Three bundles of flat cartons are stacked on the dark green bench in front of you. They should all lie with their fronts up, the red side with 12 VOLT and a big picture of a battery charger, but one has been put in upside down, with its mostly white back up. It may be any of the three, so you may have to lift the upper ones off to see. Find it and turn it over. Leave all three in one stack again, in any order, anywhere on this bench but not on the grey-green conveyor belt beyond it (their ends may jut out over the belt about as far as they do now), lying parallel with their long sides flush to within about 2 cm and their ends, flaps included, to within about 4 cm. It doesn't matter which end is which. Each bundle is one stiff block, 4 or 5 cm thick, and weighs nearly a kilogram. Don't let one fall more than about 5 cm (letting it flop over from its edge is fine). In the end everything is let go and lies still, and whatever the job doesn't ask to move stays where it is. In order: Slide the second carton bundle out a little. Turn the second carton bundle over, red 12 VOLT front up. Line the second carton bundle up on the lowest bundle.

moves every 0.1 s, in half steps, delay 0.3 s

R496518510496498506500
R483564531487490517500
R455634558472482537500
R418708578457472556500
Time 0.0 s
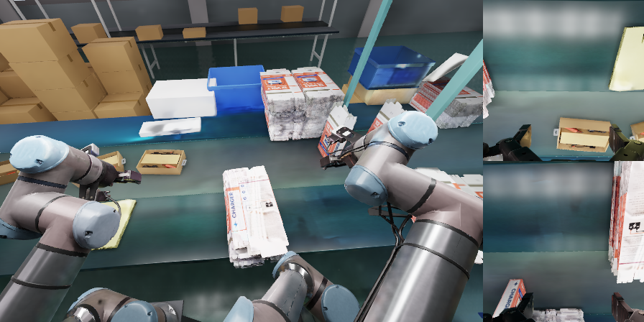C547 R578630361498588548400499498087 L394634353497589545400499494087

R425684567462476548500
R391726561449472558500
R360752542441470561500
R381706526452476550500
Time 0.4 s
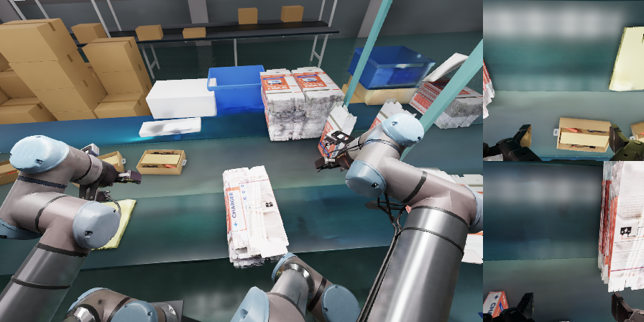C547 R574643367484591539401486492087 L394634353497589545400499494087

R359716507446476550500
R360698489448478546500
R379666480454482538500
R411620482467488526500
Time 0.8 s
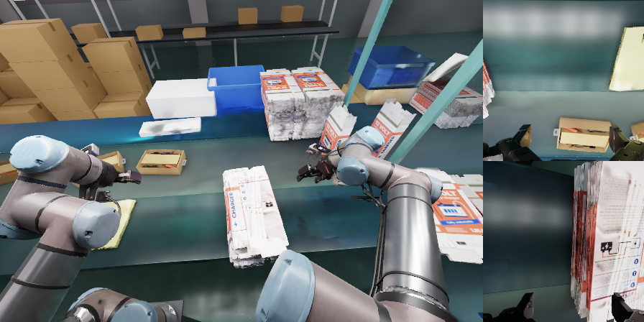C547 R561670374460590517409462487087 L394634353497589545400499494087

R443574485479492515500
R468540491488496507500
R484520495494498504500
R492510498
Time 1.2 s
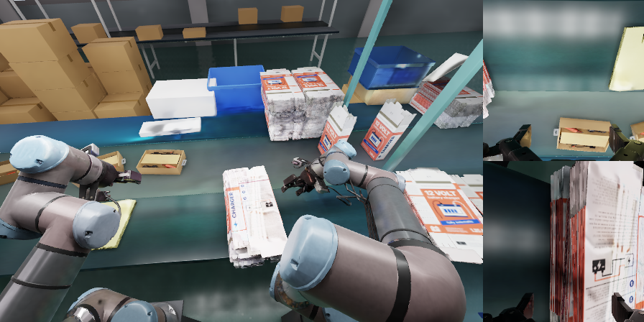C547 R547690372445584497417445489087 L394634353497589545400499494087

R496504498
hold
hold
hold
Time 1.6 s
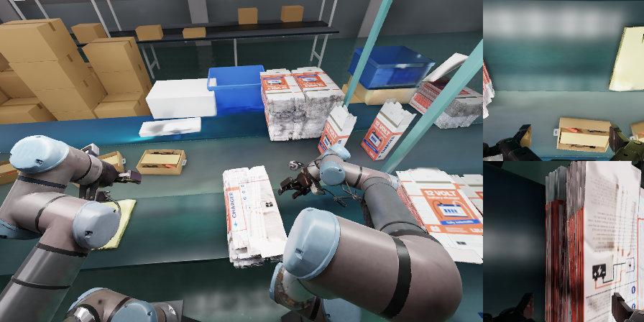C547 R544693372443582493419443490087 L394634353497589545400499494087

hold
L502502500
L506504504500496498500
L514510509498492494500
L521516515496488490500
L531522521495482486500
L543530528493478482500
L553538532493472480500
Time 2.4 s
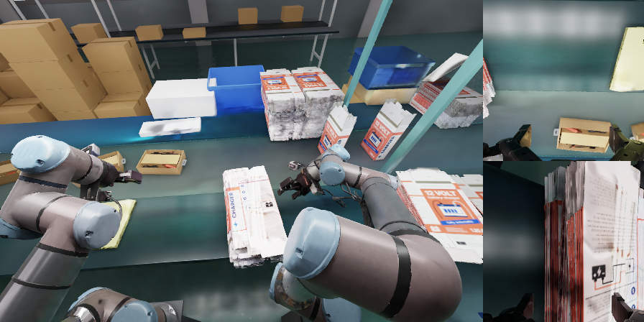C547 R543694371443582493419443490087 L395634354497589545400500493087

L562544535491466476500
L572552537489462473500
L580558540487456471500
L588562540485452469500
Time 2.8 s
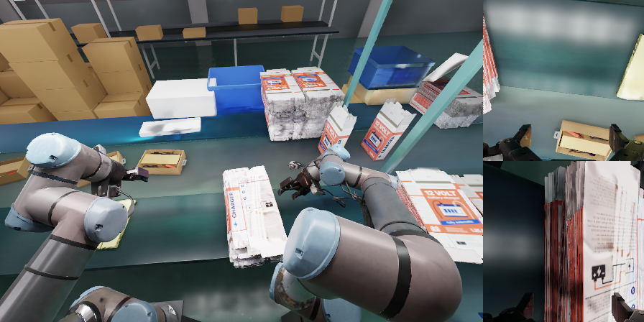C547 R544693371443582493419443490087 L400638357499590543401506484087

L594568538483448469500
L600572537481446469500
L605578533479442469500
L609582531477440469500
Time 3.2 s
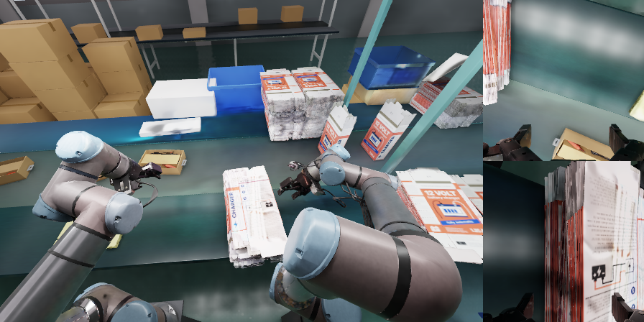C547 R544693371443582493419443490087 L409644361503592538407517467087

L611584525475438469500
L615586521475436471500
L615588515473434473500
L616590511473434475500
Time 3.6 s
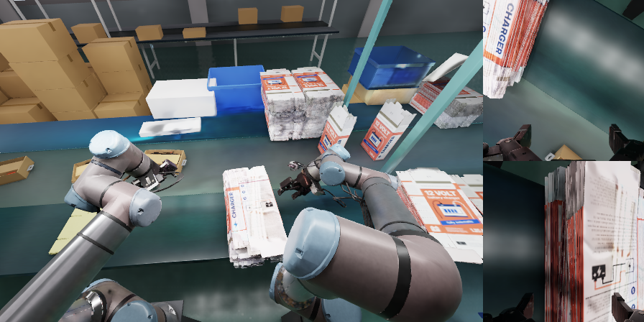C547 R544693371443582493419443490087 L421653365507595532420524445087

L614590505473434479500
L612590499473434481500
L608590495473434483500
L605588491473436485500
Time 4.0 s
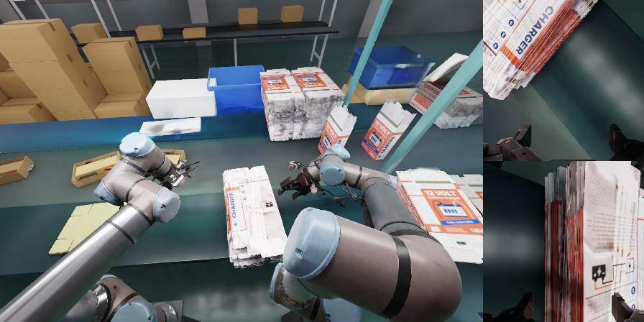C547 R544693371443582493419443490087 L435663368511596524441526423087

L599586487473438487500
L593582482472442489500
L587576480474444491500
L581572480476448493500
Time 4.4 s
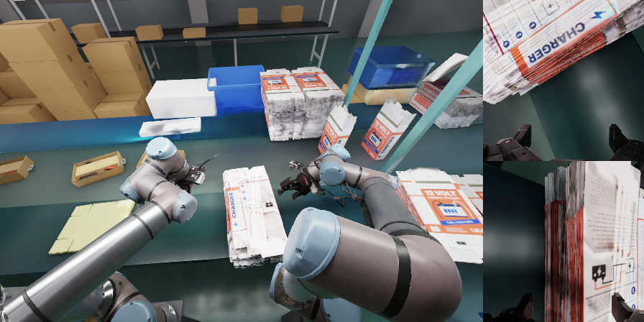C547 R544693371443582493419443490087 L448674367513598516466520408087

L573566479478452495500
L565560479480458497500
L555552481482462497500
L545544482486468499500
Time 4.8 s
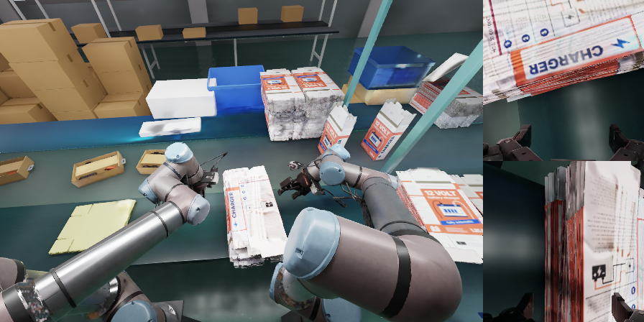C547 R544693371443582493419443490087 L458683365514599509490510401087

L537534486488474499500
L527526489492482500500
L516516493494488500500
L510510494496494500500
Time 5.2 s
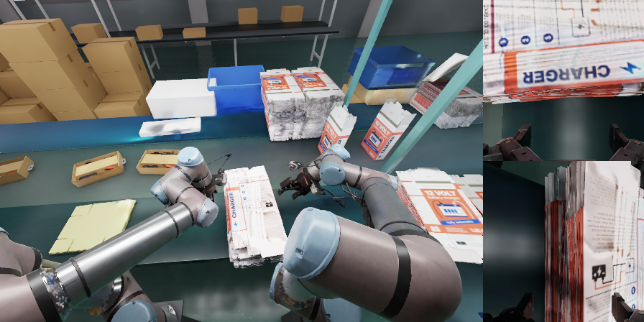C547 R544693371443582493419443490087 L465689363514599504506503400087

L504506496
L502504498
hold
hold
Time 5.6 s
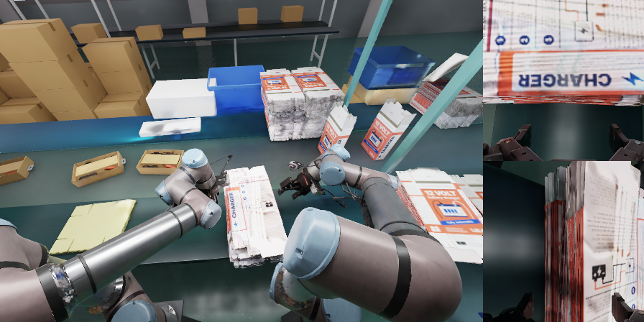C547 R544693371443582493419443490087 L468692362514599502512500401087

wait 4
R496504500500500506500 L502512500
R492508500499500512500 L502522498
R488512499497500520500 L504534498
R484516497497500524500 L506542496502498500500
R486514497497498522500 L506538496
R484514497497498522500 L506540496
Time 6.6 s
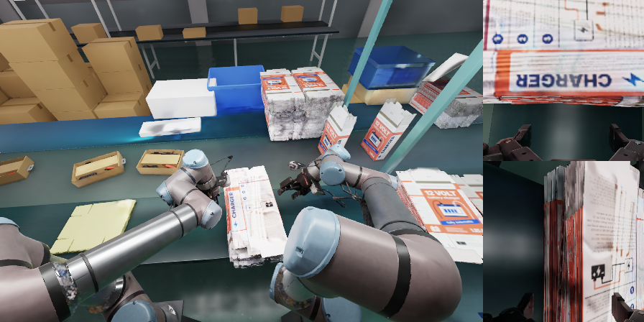C547 R543694371442581493420441490087 L468693362514599501512500401087

R484514497497498522500 L506542496
R484516497497500524500 L506544496500498500500
R484516497495500526500 L506546496
R486514497497500522500 L506540496
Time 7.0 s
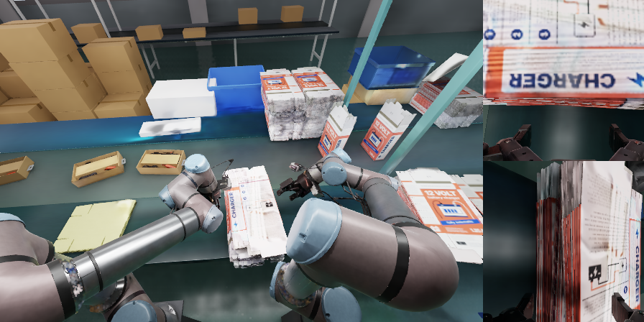C547 R541695371434575491426434490087 L469698361514599502513500401087

R484516497495500526500 L512538499
R482518497497498528500 L518536501
R478520497495498532500 L522538503
R482518497497498526500 L520530503
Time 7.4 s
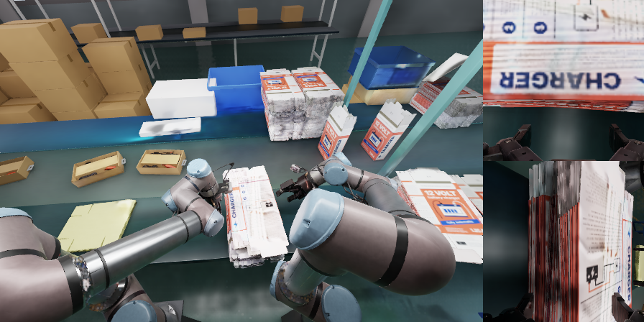C547 R540697371428568490432427491087 L469703361514599502514500401087

R480520497496498534500 L518520503
R476522497494500538500 L518510503
R480520497496500534500 L514504503
R480524499494500534500 L514500503
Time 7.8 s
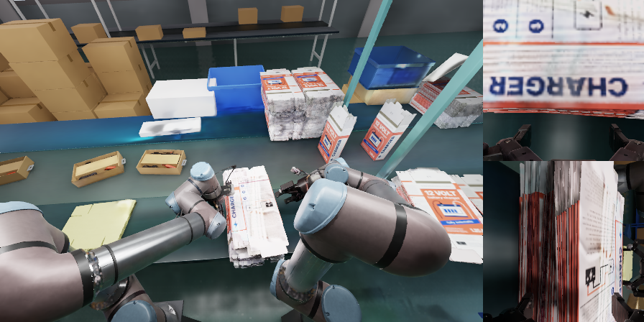C547 R537699371420559488442419492087 L471707361514599502514500401087

R482530499497500532500 L514498505
R484534499495500532500 L514498505
R486532499497500528500 L512498505
R490524500497500520500 L514496505
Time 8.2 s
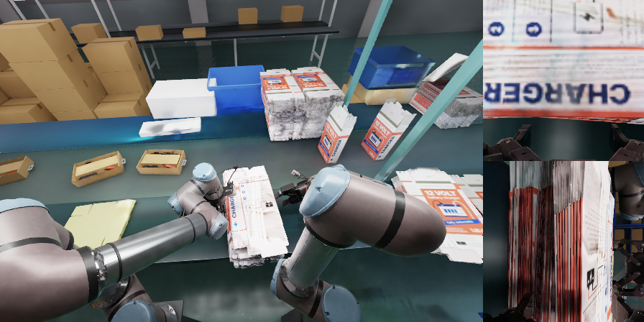C547 R535702370413547487454412493087 L473709361514599501514500401087

R494516500497500512500 L516496505
R498508500500500506500 L518496505
L522496505
L524496505
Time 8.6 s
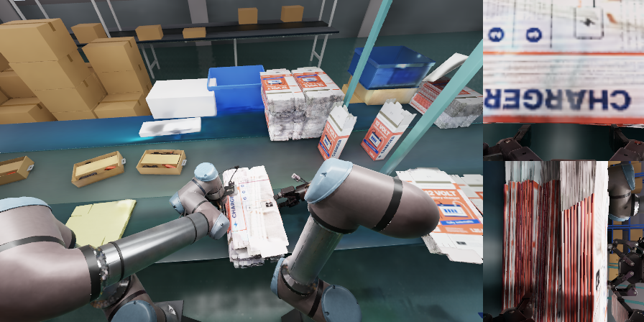C547 R533705370408536486464407495087 L474709361514599501514500401087

L526496505
L528496505
L530496505
L524496503
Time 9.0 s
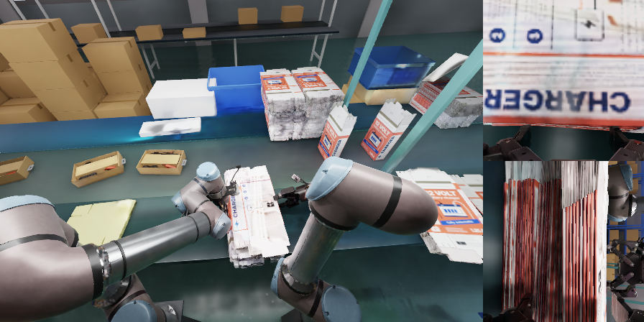C547 R533706370407535486466406495087 L476708362514599502514500401088

L524496503
L522496503
L520496503
L520496503
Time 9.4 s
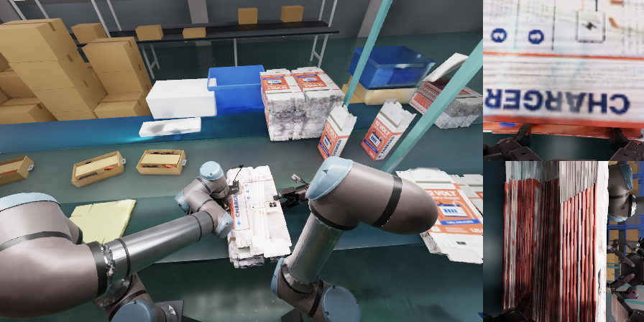C547 R533706370407534486466406495087 L479708362514599502514500401088

L520496503
L520496503
L518496503
L516498503
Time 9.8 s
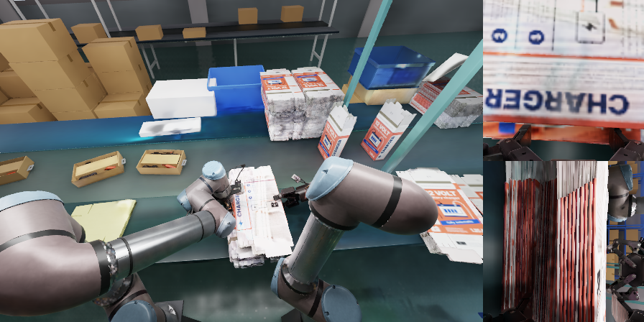C547 R533706370407534486466406495087 L481708362514599502514500401088

L514498503
L514498503
L514498503
L512496503
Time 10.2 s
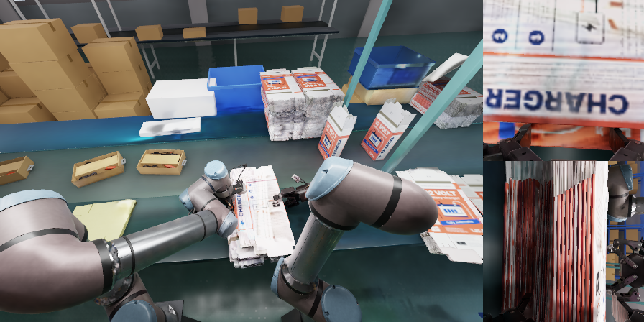C547 R533706370407534486466406495087 L483708363514599502514500401088

L512496503
L510496502
L510498502
L510498502
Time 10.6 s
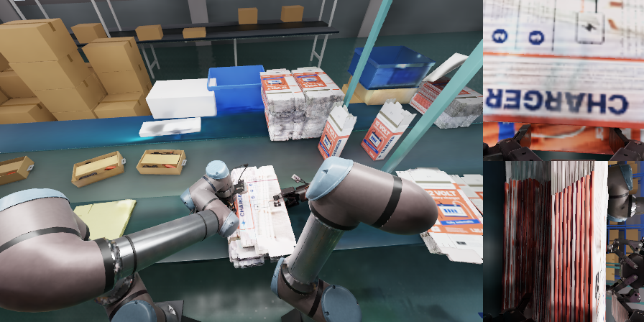C547 R533706370407534486466406495087 L484708363514599502514500401088

L510498502
L510498502
L512496503
L512496503
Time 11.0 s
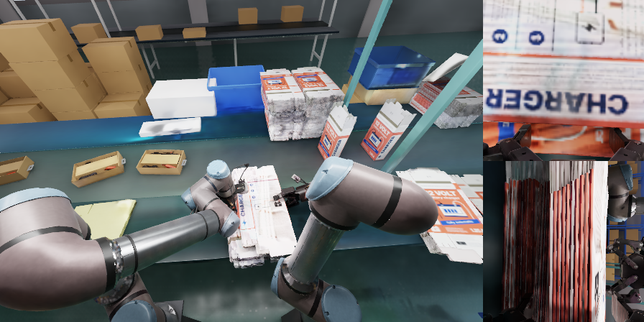C547 R533706370407534486466406495087 L485708363514599502514500401088

L512496503
L508496502
L506498502
L504498502
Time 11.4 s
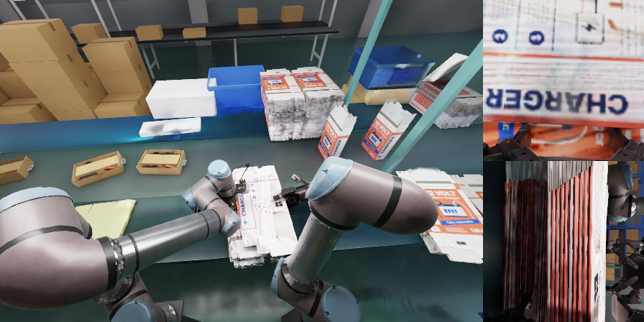C547 R533706370407534486466406495087 L486707363514599502514500401088

L504498502
L504498502
hold
hold
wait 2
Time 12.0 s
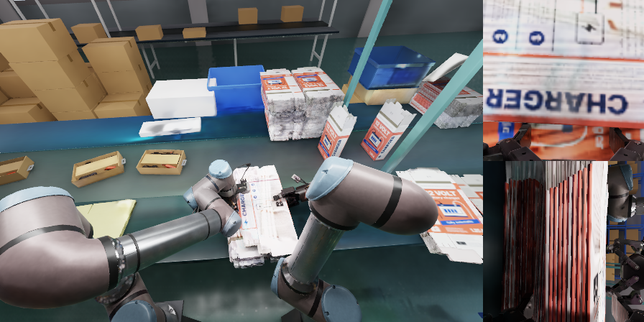C547 R533706370407534486466406495087 L487707363514599502514500401088

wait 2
R498488500 L494498500
R496476500 L492498498
R494464500 L488496497
R494456500 L486496497
R494458502 L484496497
R496456500500500500460 L476494495
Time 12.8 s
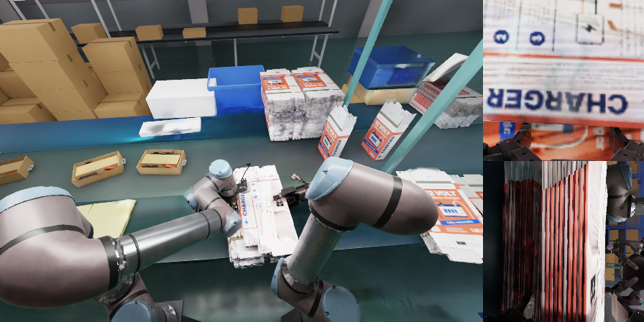C547 R533705370407534486466406495087 L487707363514599502514500401088

R496454502500500500460 L470494495
R496452500500500500460 L462492492
R496458502 L466492492
R500456502500502500460 L464492492500498492500
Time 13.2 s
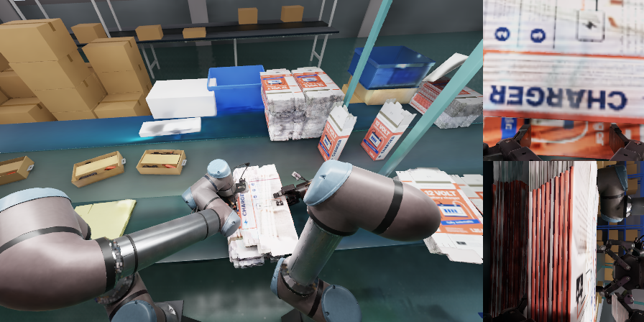C547 R532700370407534486466406495087 L486706363514599502514500401088

R504456502500502500460 L464494492503498482500
R504466502500502500460 L472494495503498482500
R508466502500500500460 L470494495503500478500
R510466502500500500460 L468494493503500474500
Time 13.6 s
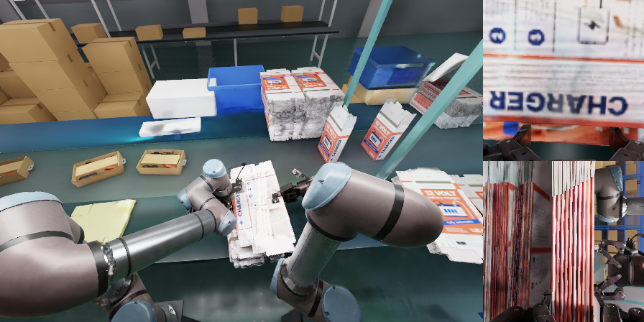C547 R532695370407534486466406495047 L482705363515599502514500401088

R510472502500500500460 L464494492503500470500
R508480502500500500460 L462494492504500466500
R506476502500500496460 L466494492503500472500
R504470502502500492490 L472494495503500476500
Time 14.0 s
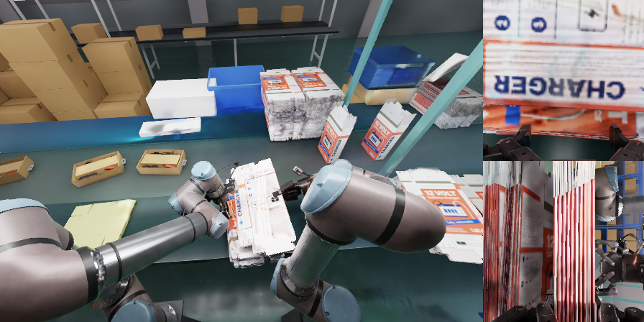C547 R532691370407534486466406495041 L478705362524597504515500401088

R502462502503500486490 L478496495503500482500
R500456502503500484490 L482496495503500486500
R498452502503500482490 L486498495503500488500
R498450502503500482490 L486498495503500488500
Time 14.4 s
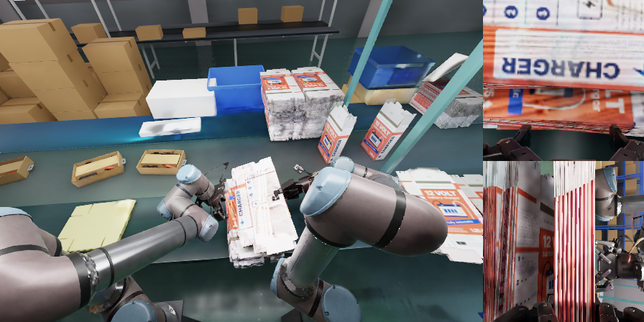C547 R533688370408535486465407495039 L475704362535593505515500401088

R498450502503500482490 L488498495502500490500
R498450500503500480490 L486498495501500488500
R498450500503500480490 L486498495501500488500
R498450500503500478490 L484498495501500488500
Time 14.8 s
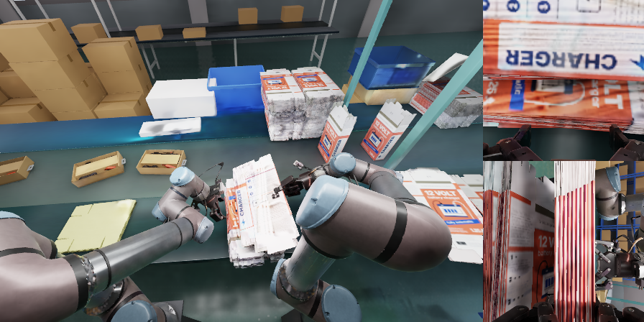C547 R533683370410542486458409494039 L473704361540591506515500401088

R498450502503502478490 L484498495501500488500
R498450502505502476490 L484498495503500486500
R498456502505502480490 L486498497503500488500
R498456502505500478490 L486496497503500488500
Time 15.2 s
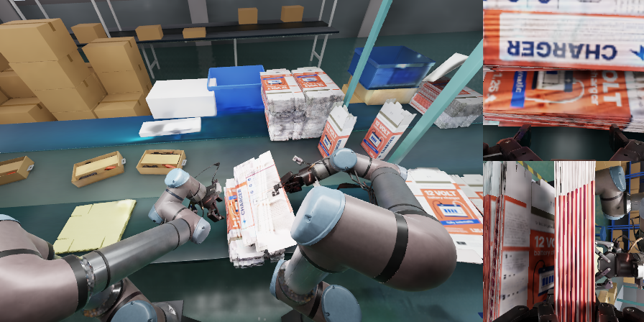C547 R532677370414549487451413493039 L472703361545589507515500401088

R498456502503500478490 L484498497501500488500
R498454500503500476490 L484498495501500486500
R498452500503500474490 L482498495501500486500
R498452500503500474490 L482500495501500486500
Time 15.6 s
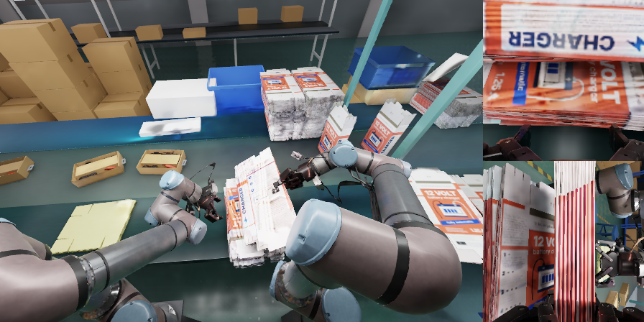C547 R532672370419557488443418492039 L470703361549587508515500401088

R498452502505500472490 L482498495503500484500
R496452502505500472490 L480498495503500484500
R496454502505500470490 L480498495503500484500
R496456502505500472490 L480498495501502484500
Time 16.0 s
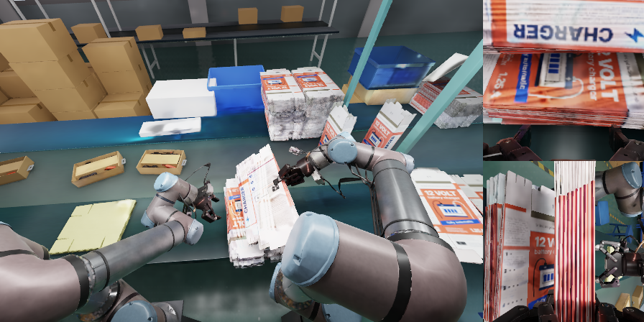C547 R532667370425565488435424491039 L468702361554584508515500401088

R498464502505500476490 L484500495501502486500
R498468502505500474490 L484500495501500486500
R498470502505500474490 L482500495501500486500
R498472502505500472490 L482500493503500484500
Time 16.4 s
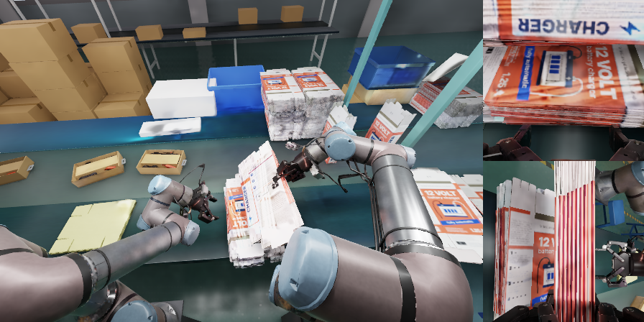C547 R532661370433574490427433489039 L466702361560580509515500401088

R498472502505502472490 L482498493503500484500
R498476502505502476490 L484498495501500486500
R498478502505502476490 L484498495501500486500
R498480502505500478490 L484498495501500488500
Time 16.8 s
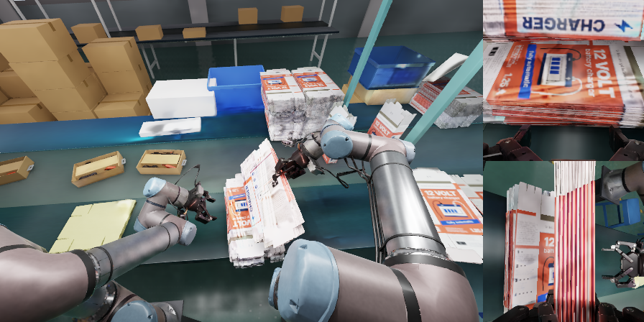C547 R531658370442581491420441488039 L464702360564576510515500401088

R498480500503500476490 L484500495501500488500
R498482500503500478490 L484500495501500488500
R498482502503500478490 L484500495501500488500
R498484502503500482490 L486500495501500488500
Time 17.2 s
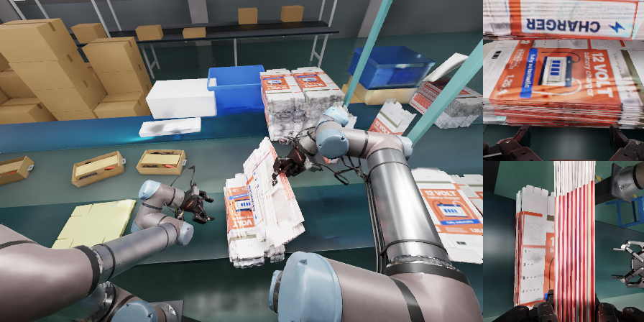C547 R531656370450586492414450487039 L463701360569572510515500401088

R498486502505500480490 L490500496500500492500
R498486502505500480490 L494500496
R498488502505500480490 L496502496
R498488502505500480490 L498502498
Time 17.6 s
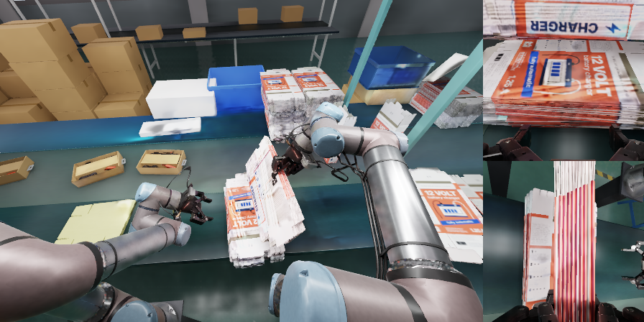C547 R531654370458591493410458487039 L461701360572568511515500401088

R500488502503500480490 L498502498
R500488502503500480490
R500490502503500484490
R498490502505500480490
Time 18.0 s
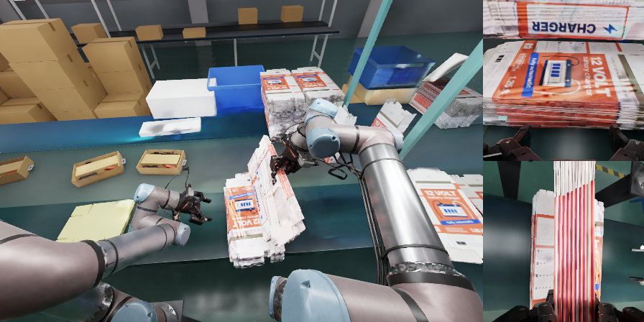C547 R531653370466594494407465486039 L460701360573567511515500401088

R498492502505500476490
R498492502505500470490
R498492502505500470490
R498494502506500466490
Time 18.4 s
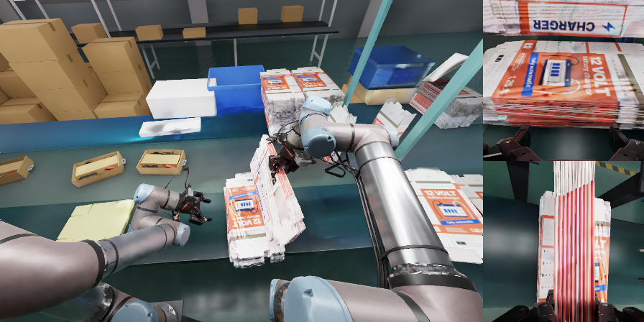C547 R531652370473596495405473486039 L460701359573567511515500401088

R498496502508500460490
R498498502508500462490
R498498502505500470490
R498496504505502482490
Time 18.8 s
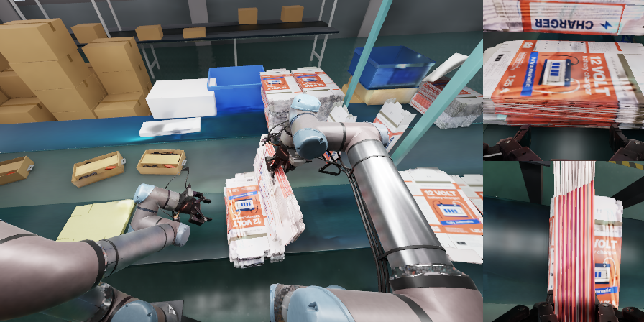C547 R531652369486599497402485485039 L460701359573567511515500401088

R498496504502502490490
R498496504
R500498502
hold
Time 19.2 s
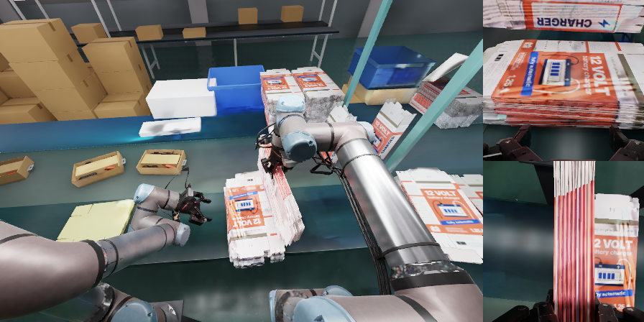C547 R530652369498600499401498485039 L460701359573567511515500401088

hold
hold
hold
R500500500500510500490
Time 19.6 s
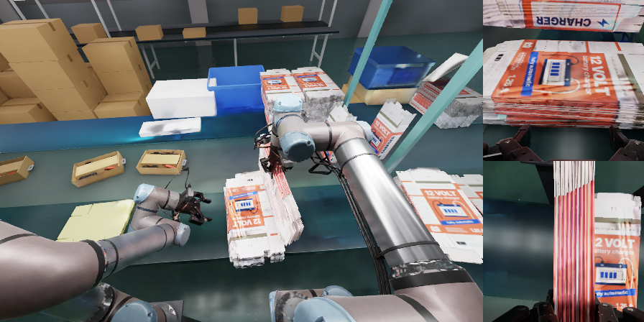C547 R530651370500600500401500486039 L460701359573567511515500401088

R500500500500522500490
R500500500500546500490
R500500500500566500490
R500500500500594500490
R500500500500616500490
R500500500500638500490
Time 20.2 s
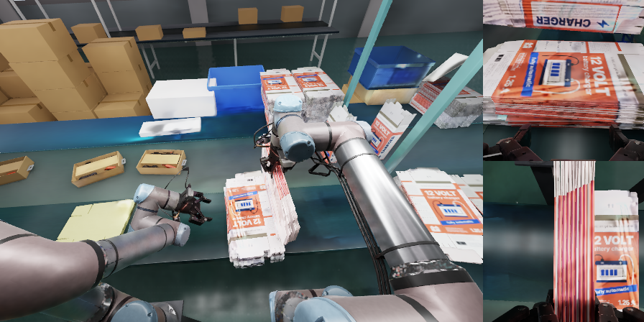C547 R530651370500600500400500494039 L460701359573567511515500401088

R500500500500654500490
R500500500500664500490
R500500500500670500490
R500500500500672500490
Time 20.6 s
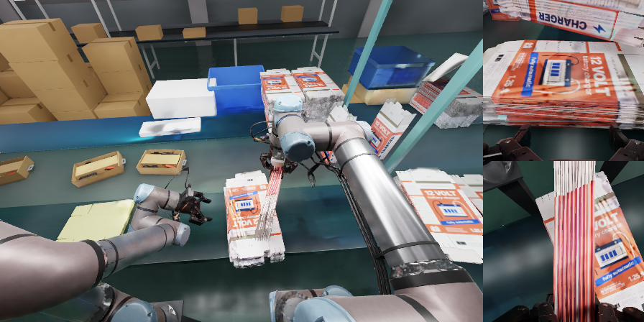C547 R530651370500600500408500538039 L460701359573567511515500401088

R500500500500674500490
R500500500500676500490
R500502500500678500490
R500502500500680500490
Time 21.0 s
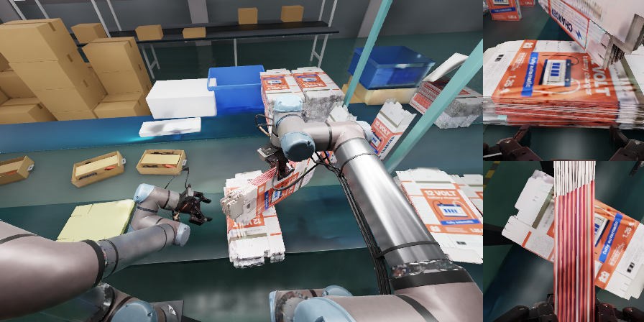C547 R530651370500600500453500588039 L460701359573567511515500401088

R500502498500680500490
R502502498500676500490
R502502498500672500490
R502502498500658500490
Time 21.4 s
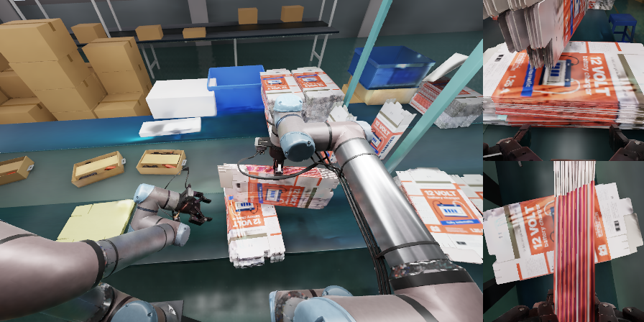C547 R530651370500600500522500598039 L460701359573567511515500401088

R502502498500644500490
R502502498500620500490
R502502498500600500490
R502502498500568500490
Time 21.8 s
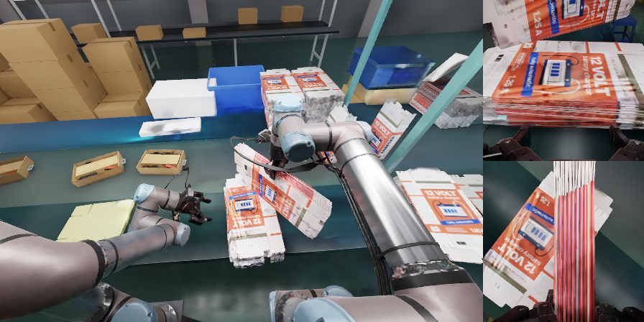C547 R530651370500600500579500561039 L460701359573567511515500401088

R500502498500542500490
R500502498500524500490
R500502498500512500490
hold
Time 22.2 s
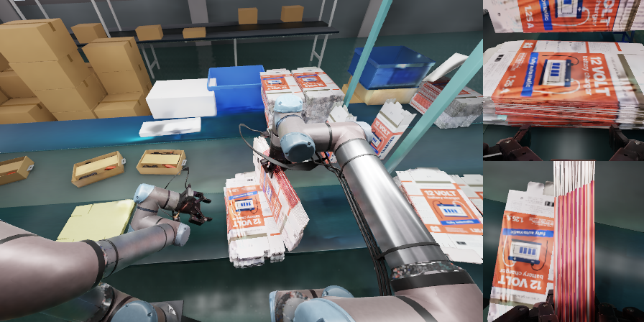C547 R530651370500600500598500522039 L460701359573567511515500401088

hold
hold
hold
hold
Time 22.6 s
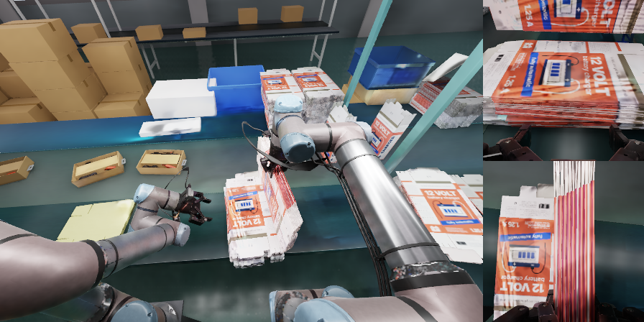C547 R530651370500600500599500515039 L460701359573567511515500401088

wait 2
R494498502497502514490 L500504502500500508500
R488498505497504530490 L500506504499502518500
R482502507494504544490 L502508506497502526500
R480508509494504552490 L502508510497502532500
R478516509491502558490 L502508510496502534500
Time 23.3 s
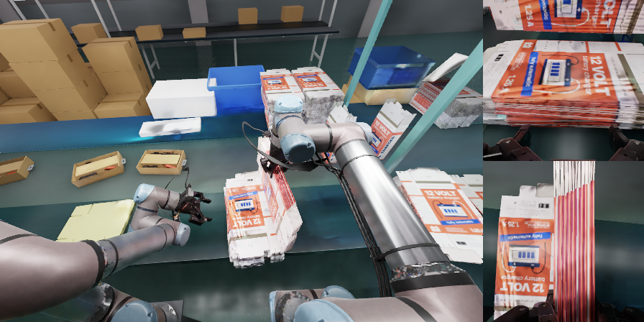C547 R530651370498600500599502514039 L460701359573568511515500401088

R476524509493502560490 L502508510496502536500
R478532509493500558490 L502508510496500534500
R480538509493500556490 L502508508496500534500
R482536507494500548490 L502506508497500528500
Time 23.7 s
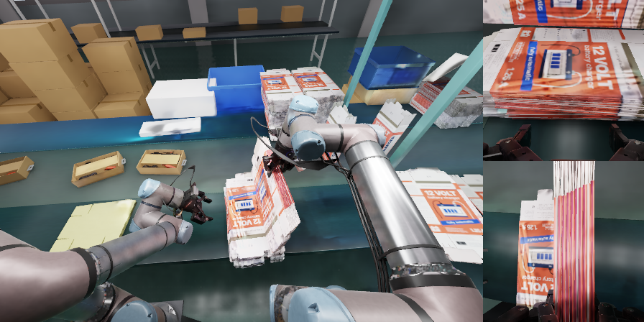C547 R528652370479598497597521512039 L460702360564576509514500401088

R484538507494502544490 L502506508497500526500
R486540507494502542490 L502506508497500524500
R486542507494502540490 L502506508497502524500
R490534506497500532490 L502504506499502518500
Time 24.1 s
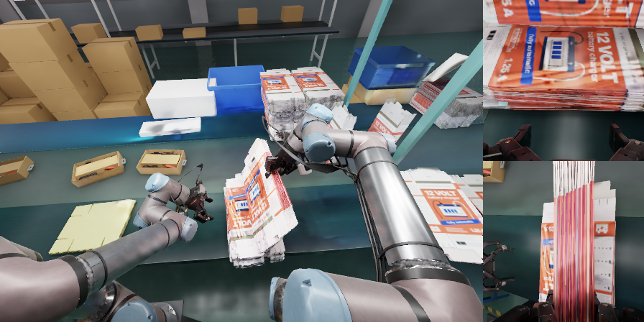C547 R525656371457590494590543512039 L461704361553584507514500401088

R490536506497500530490 L502502506499502518500
R490536506497500530490 L502502504499500518500
R488540505497500532490 L502502506497500518500
R490538506495500530490 L502502506497500518500
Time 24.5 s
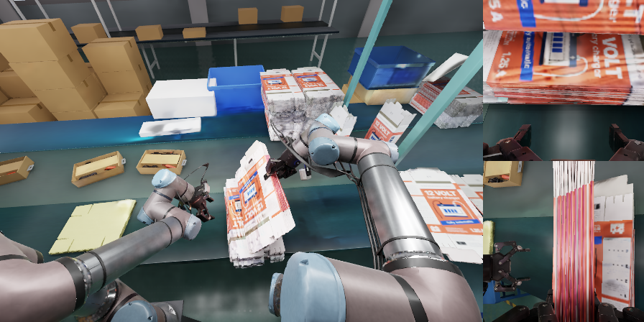C547 R524661372444582493582557510039 L461704362545589506513500401088

R490540506495502530490 L502504506497500518500
R490542504495502530490 L502504506497500518500
R490544502495502530490 L502504506499500518500
R488546501497500532490 L502504504499500518500
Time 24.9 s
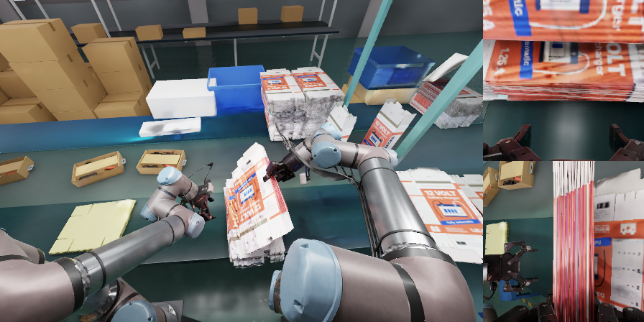C547 R522666373434575491574566510039 L461705362538592505513500401088

R492536500497500524490 L500504504499500514500
R492536500497500524490 L500504504499500514500
R492536500497500524490 L500504504497500514500
R490540500497500526490 L502504504497502514500
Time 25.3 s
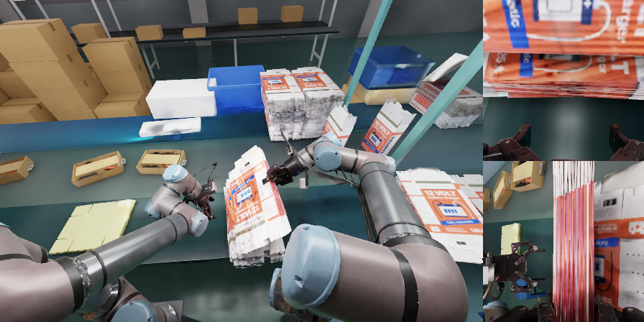C547 R521671373426566490566575508039 L461705363532595504513500401088

R490542500497500528490 L502506506497502516500
R492536502497502524490 L502504504497502514500
R492536502495502526490 L502504504497500514500
R492538502495502526490 L502504504497500514500
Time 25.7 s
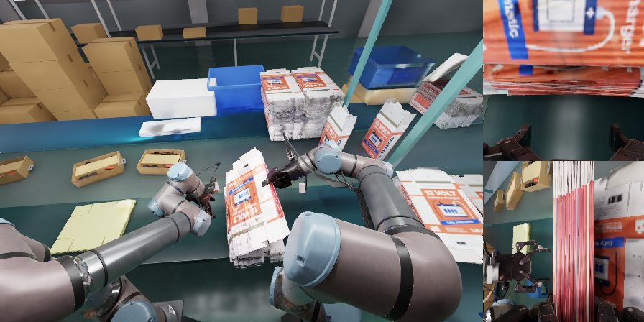C547 R520675373420558489558581508039 L461706363526596504513500401088

R490540500495500528490 L502504506499500516500
R490544500495500528490 L500506506499500516500
R492536500497500524490 L500504504499500514500
R486530499497500516540 L504508504500500510500
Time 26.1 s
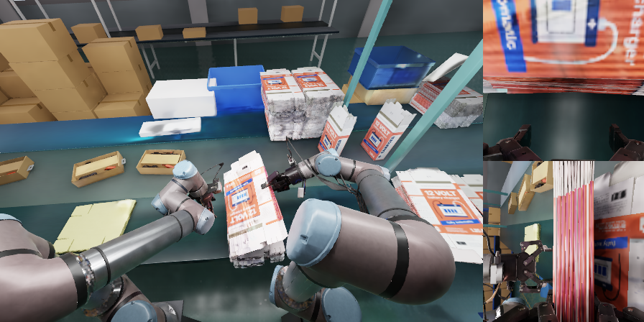C547 R519680373414550489549587506039 L461706364521598502512500401088

R480524499498502510540 L506512502500500506500
R482522499500502506540 L510512502
R486522499500502504540 L514510503
R498528500500500502540 L516506505
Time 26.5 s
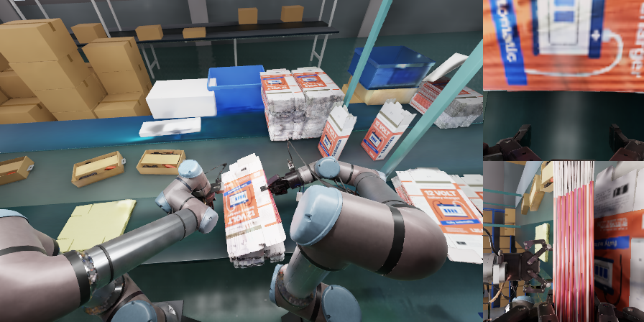C547 R518684372410541488541591505039 L461707364515599502512500401088

R510532502498500502530 L516502505
R518536503500500500514 L516500505
R520534503498500500508 L514500503
R524536503500500500507 L516500503
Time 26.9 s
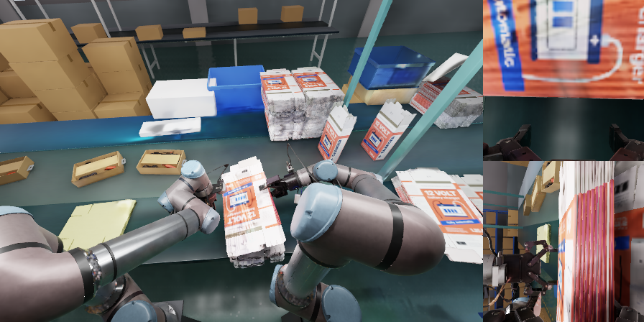C547 R516687372409539488539592505076 L462708364514599502512500401088

R526536503 L518500503
R528538503 L520500505
R532536503 L524500505
R536532504 L528500505
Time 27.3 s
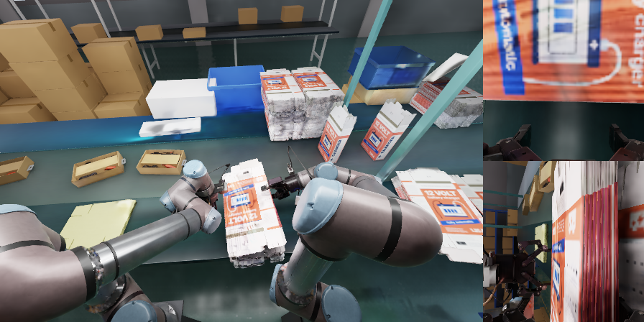C547 R519691373409539488539592505087 L464708365514599502512500401088

R540516506 L528500505
R542502506 L526500505
R542492506 L524500505
R540482506 L522500505
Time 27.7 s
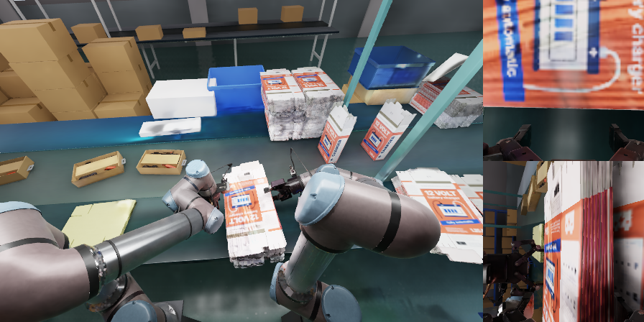C547 R522695373409539488539592506087 L467708365514599502512500401088

R538474506 L520502503
R534474506 L518502503
R534470506 L516500503
R534468506 L516500503
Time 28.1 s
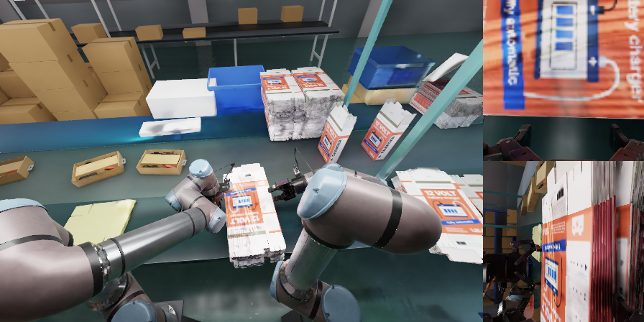C547 R527695374409539488539592505087 L470708365514599502512500401088

R530470503 L514500503
R526466503 L516498503
R522462503 L518498503
R518466503 L516498503
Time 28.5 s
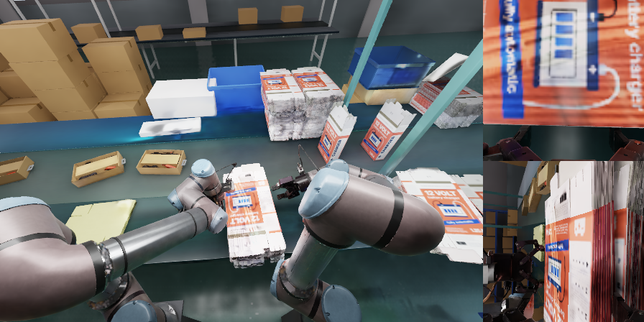C547 R531691374409539488539592505087 L471708365514599502512500401088

R516462503 L512500503
R516460501 L508500502
R514466501 L506500502
R514462501 L494496500
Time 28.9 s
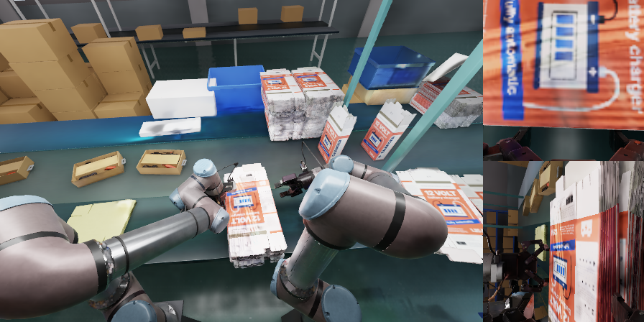C547 R534687374409539488539592505087 L473708366514599502512500401088

R514460501 L482492499
R512466503 L480490499
R514462503 L472466497
R514458503 L470446497
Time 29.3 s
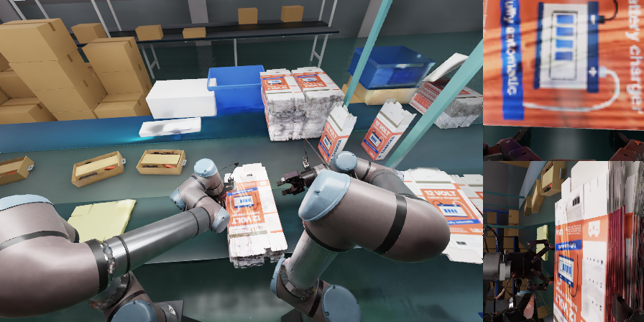C547 R535683374409539488539592505087 L473708366514599502512500401088

R516454501 L468426495
R518450501 L468410497
R518446501 L466404496
R520446501 L466400496
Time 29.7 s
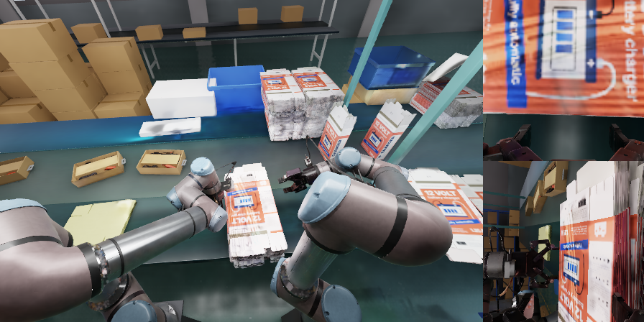C547 R537679375409539488539592505087 L470705365514599502512500401088

R520444501 L464400496
R520444501 L464398496
R514458501 L474422497
R510472502 L482446497
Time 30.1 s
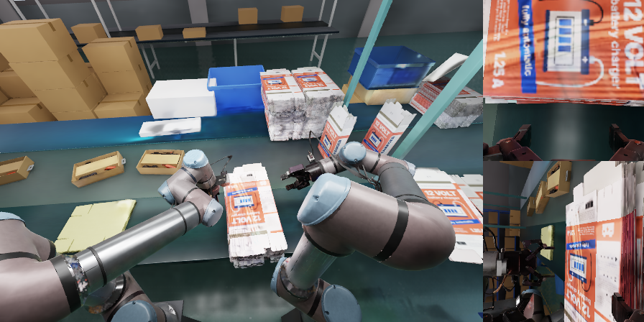C547 R539672375409539488539592505087 L466694365514599502512500401088

R506484502 L490468500
R504492502 L494484500
R502496500 L498490500
L500494500
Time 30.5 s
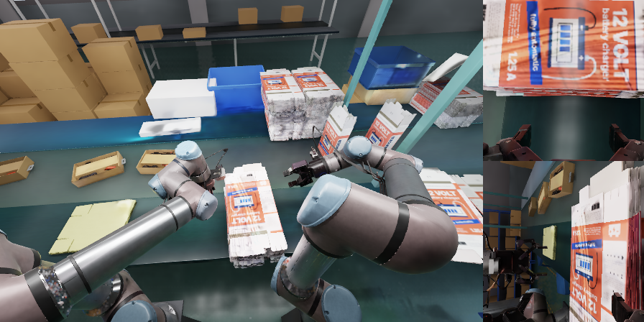C547 R541667375409539488539592505087 L463684365514599502512500401088

L500496500
hold
hold
hold
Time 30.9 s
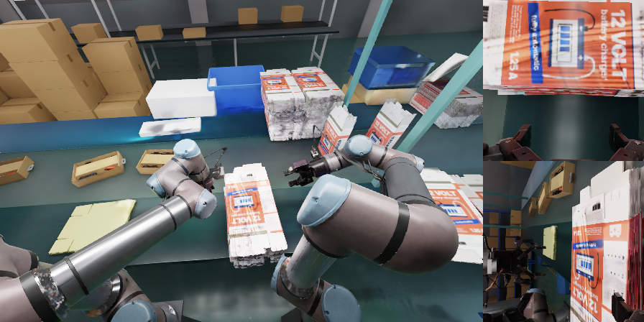C547 R541667375409539488539592505087 L463683364514599502512500401088

hold
hold
hold
hold
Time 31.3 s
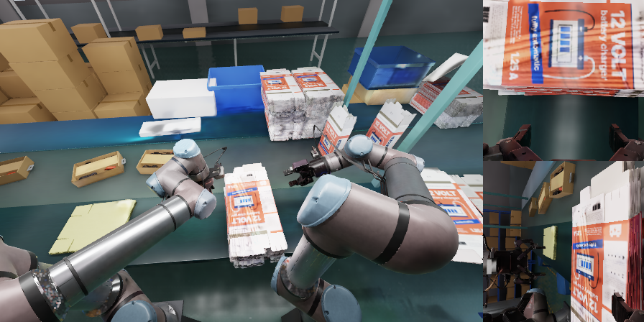C547 R541666375409539488539592505087 L463682364514599502512500401088

hold
hold
hold
hold
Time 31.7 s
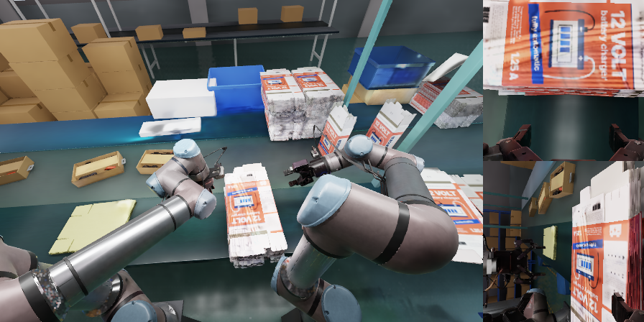C547 R541666375409539488539592505087 L463682364514599502512500401088

hold
hold
hold
hold
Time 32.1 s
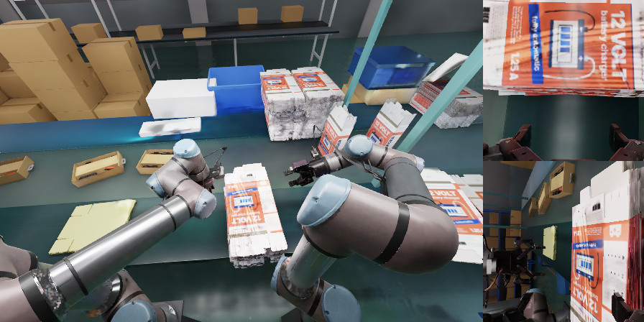C547 R541666375409539488539592505087 L463682364514599502512500401088

done
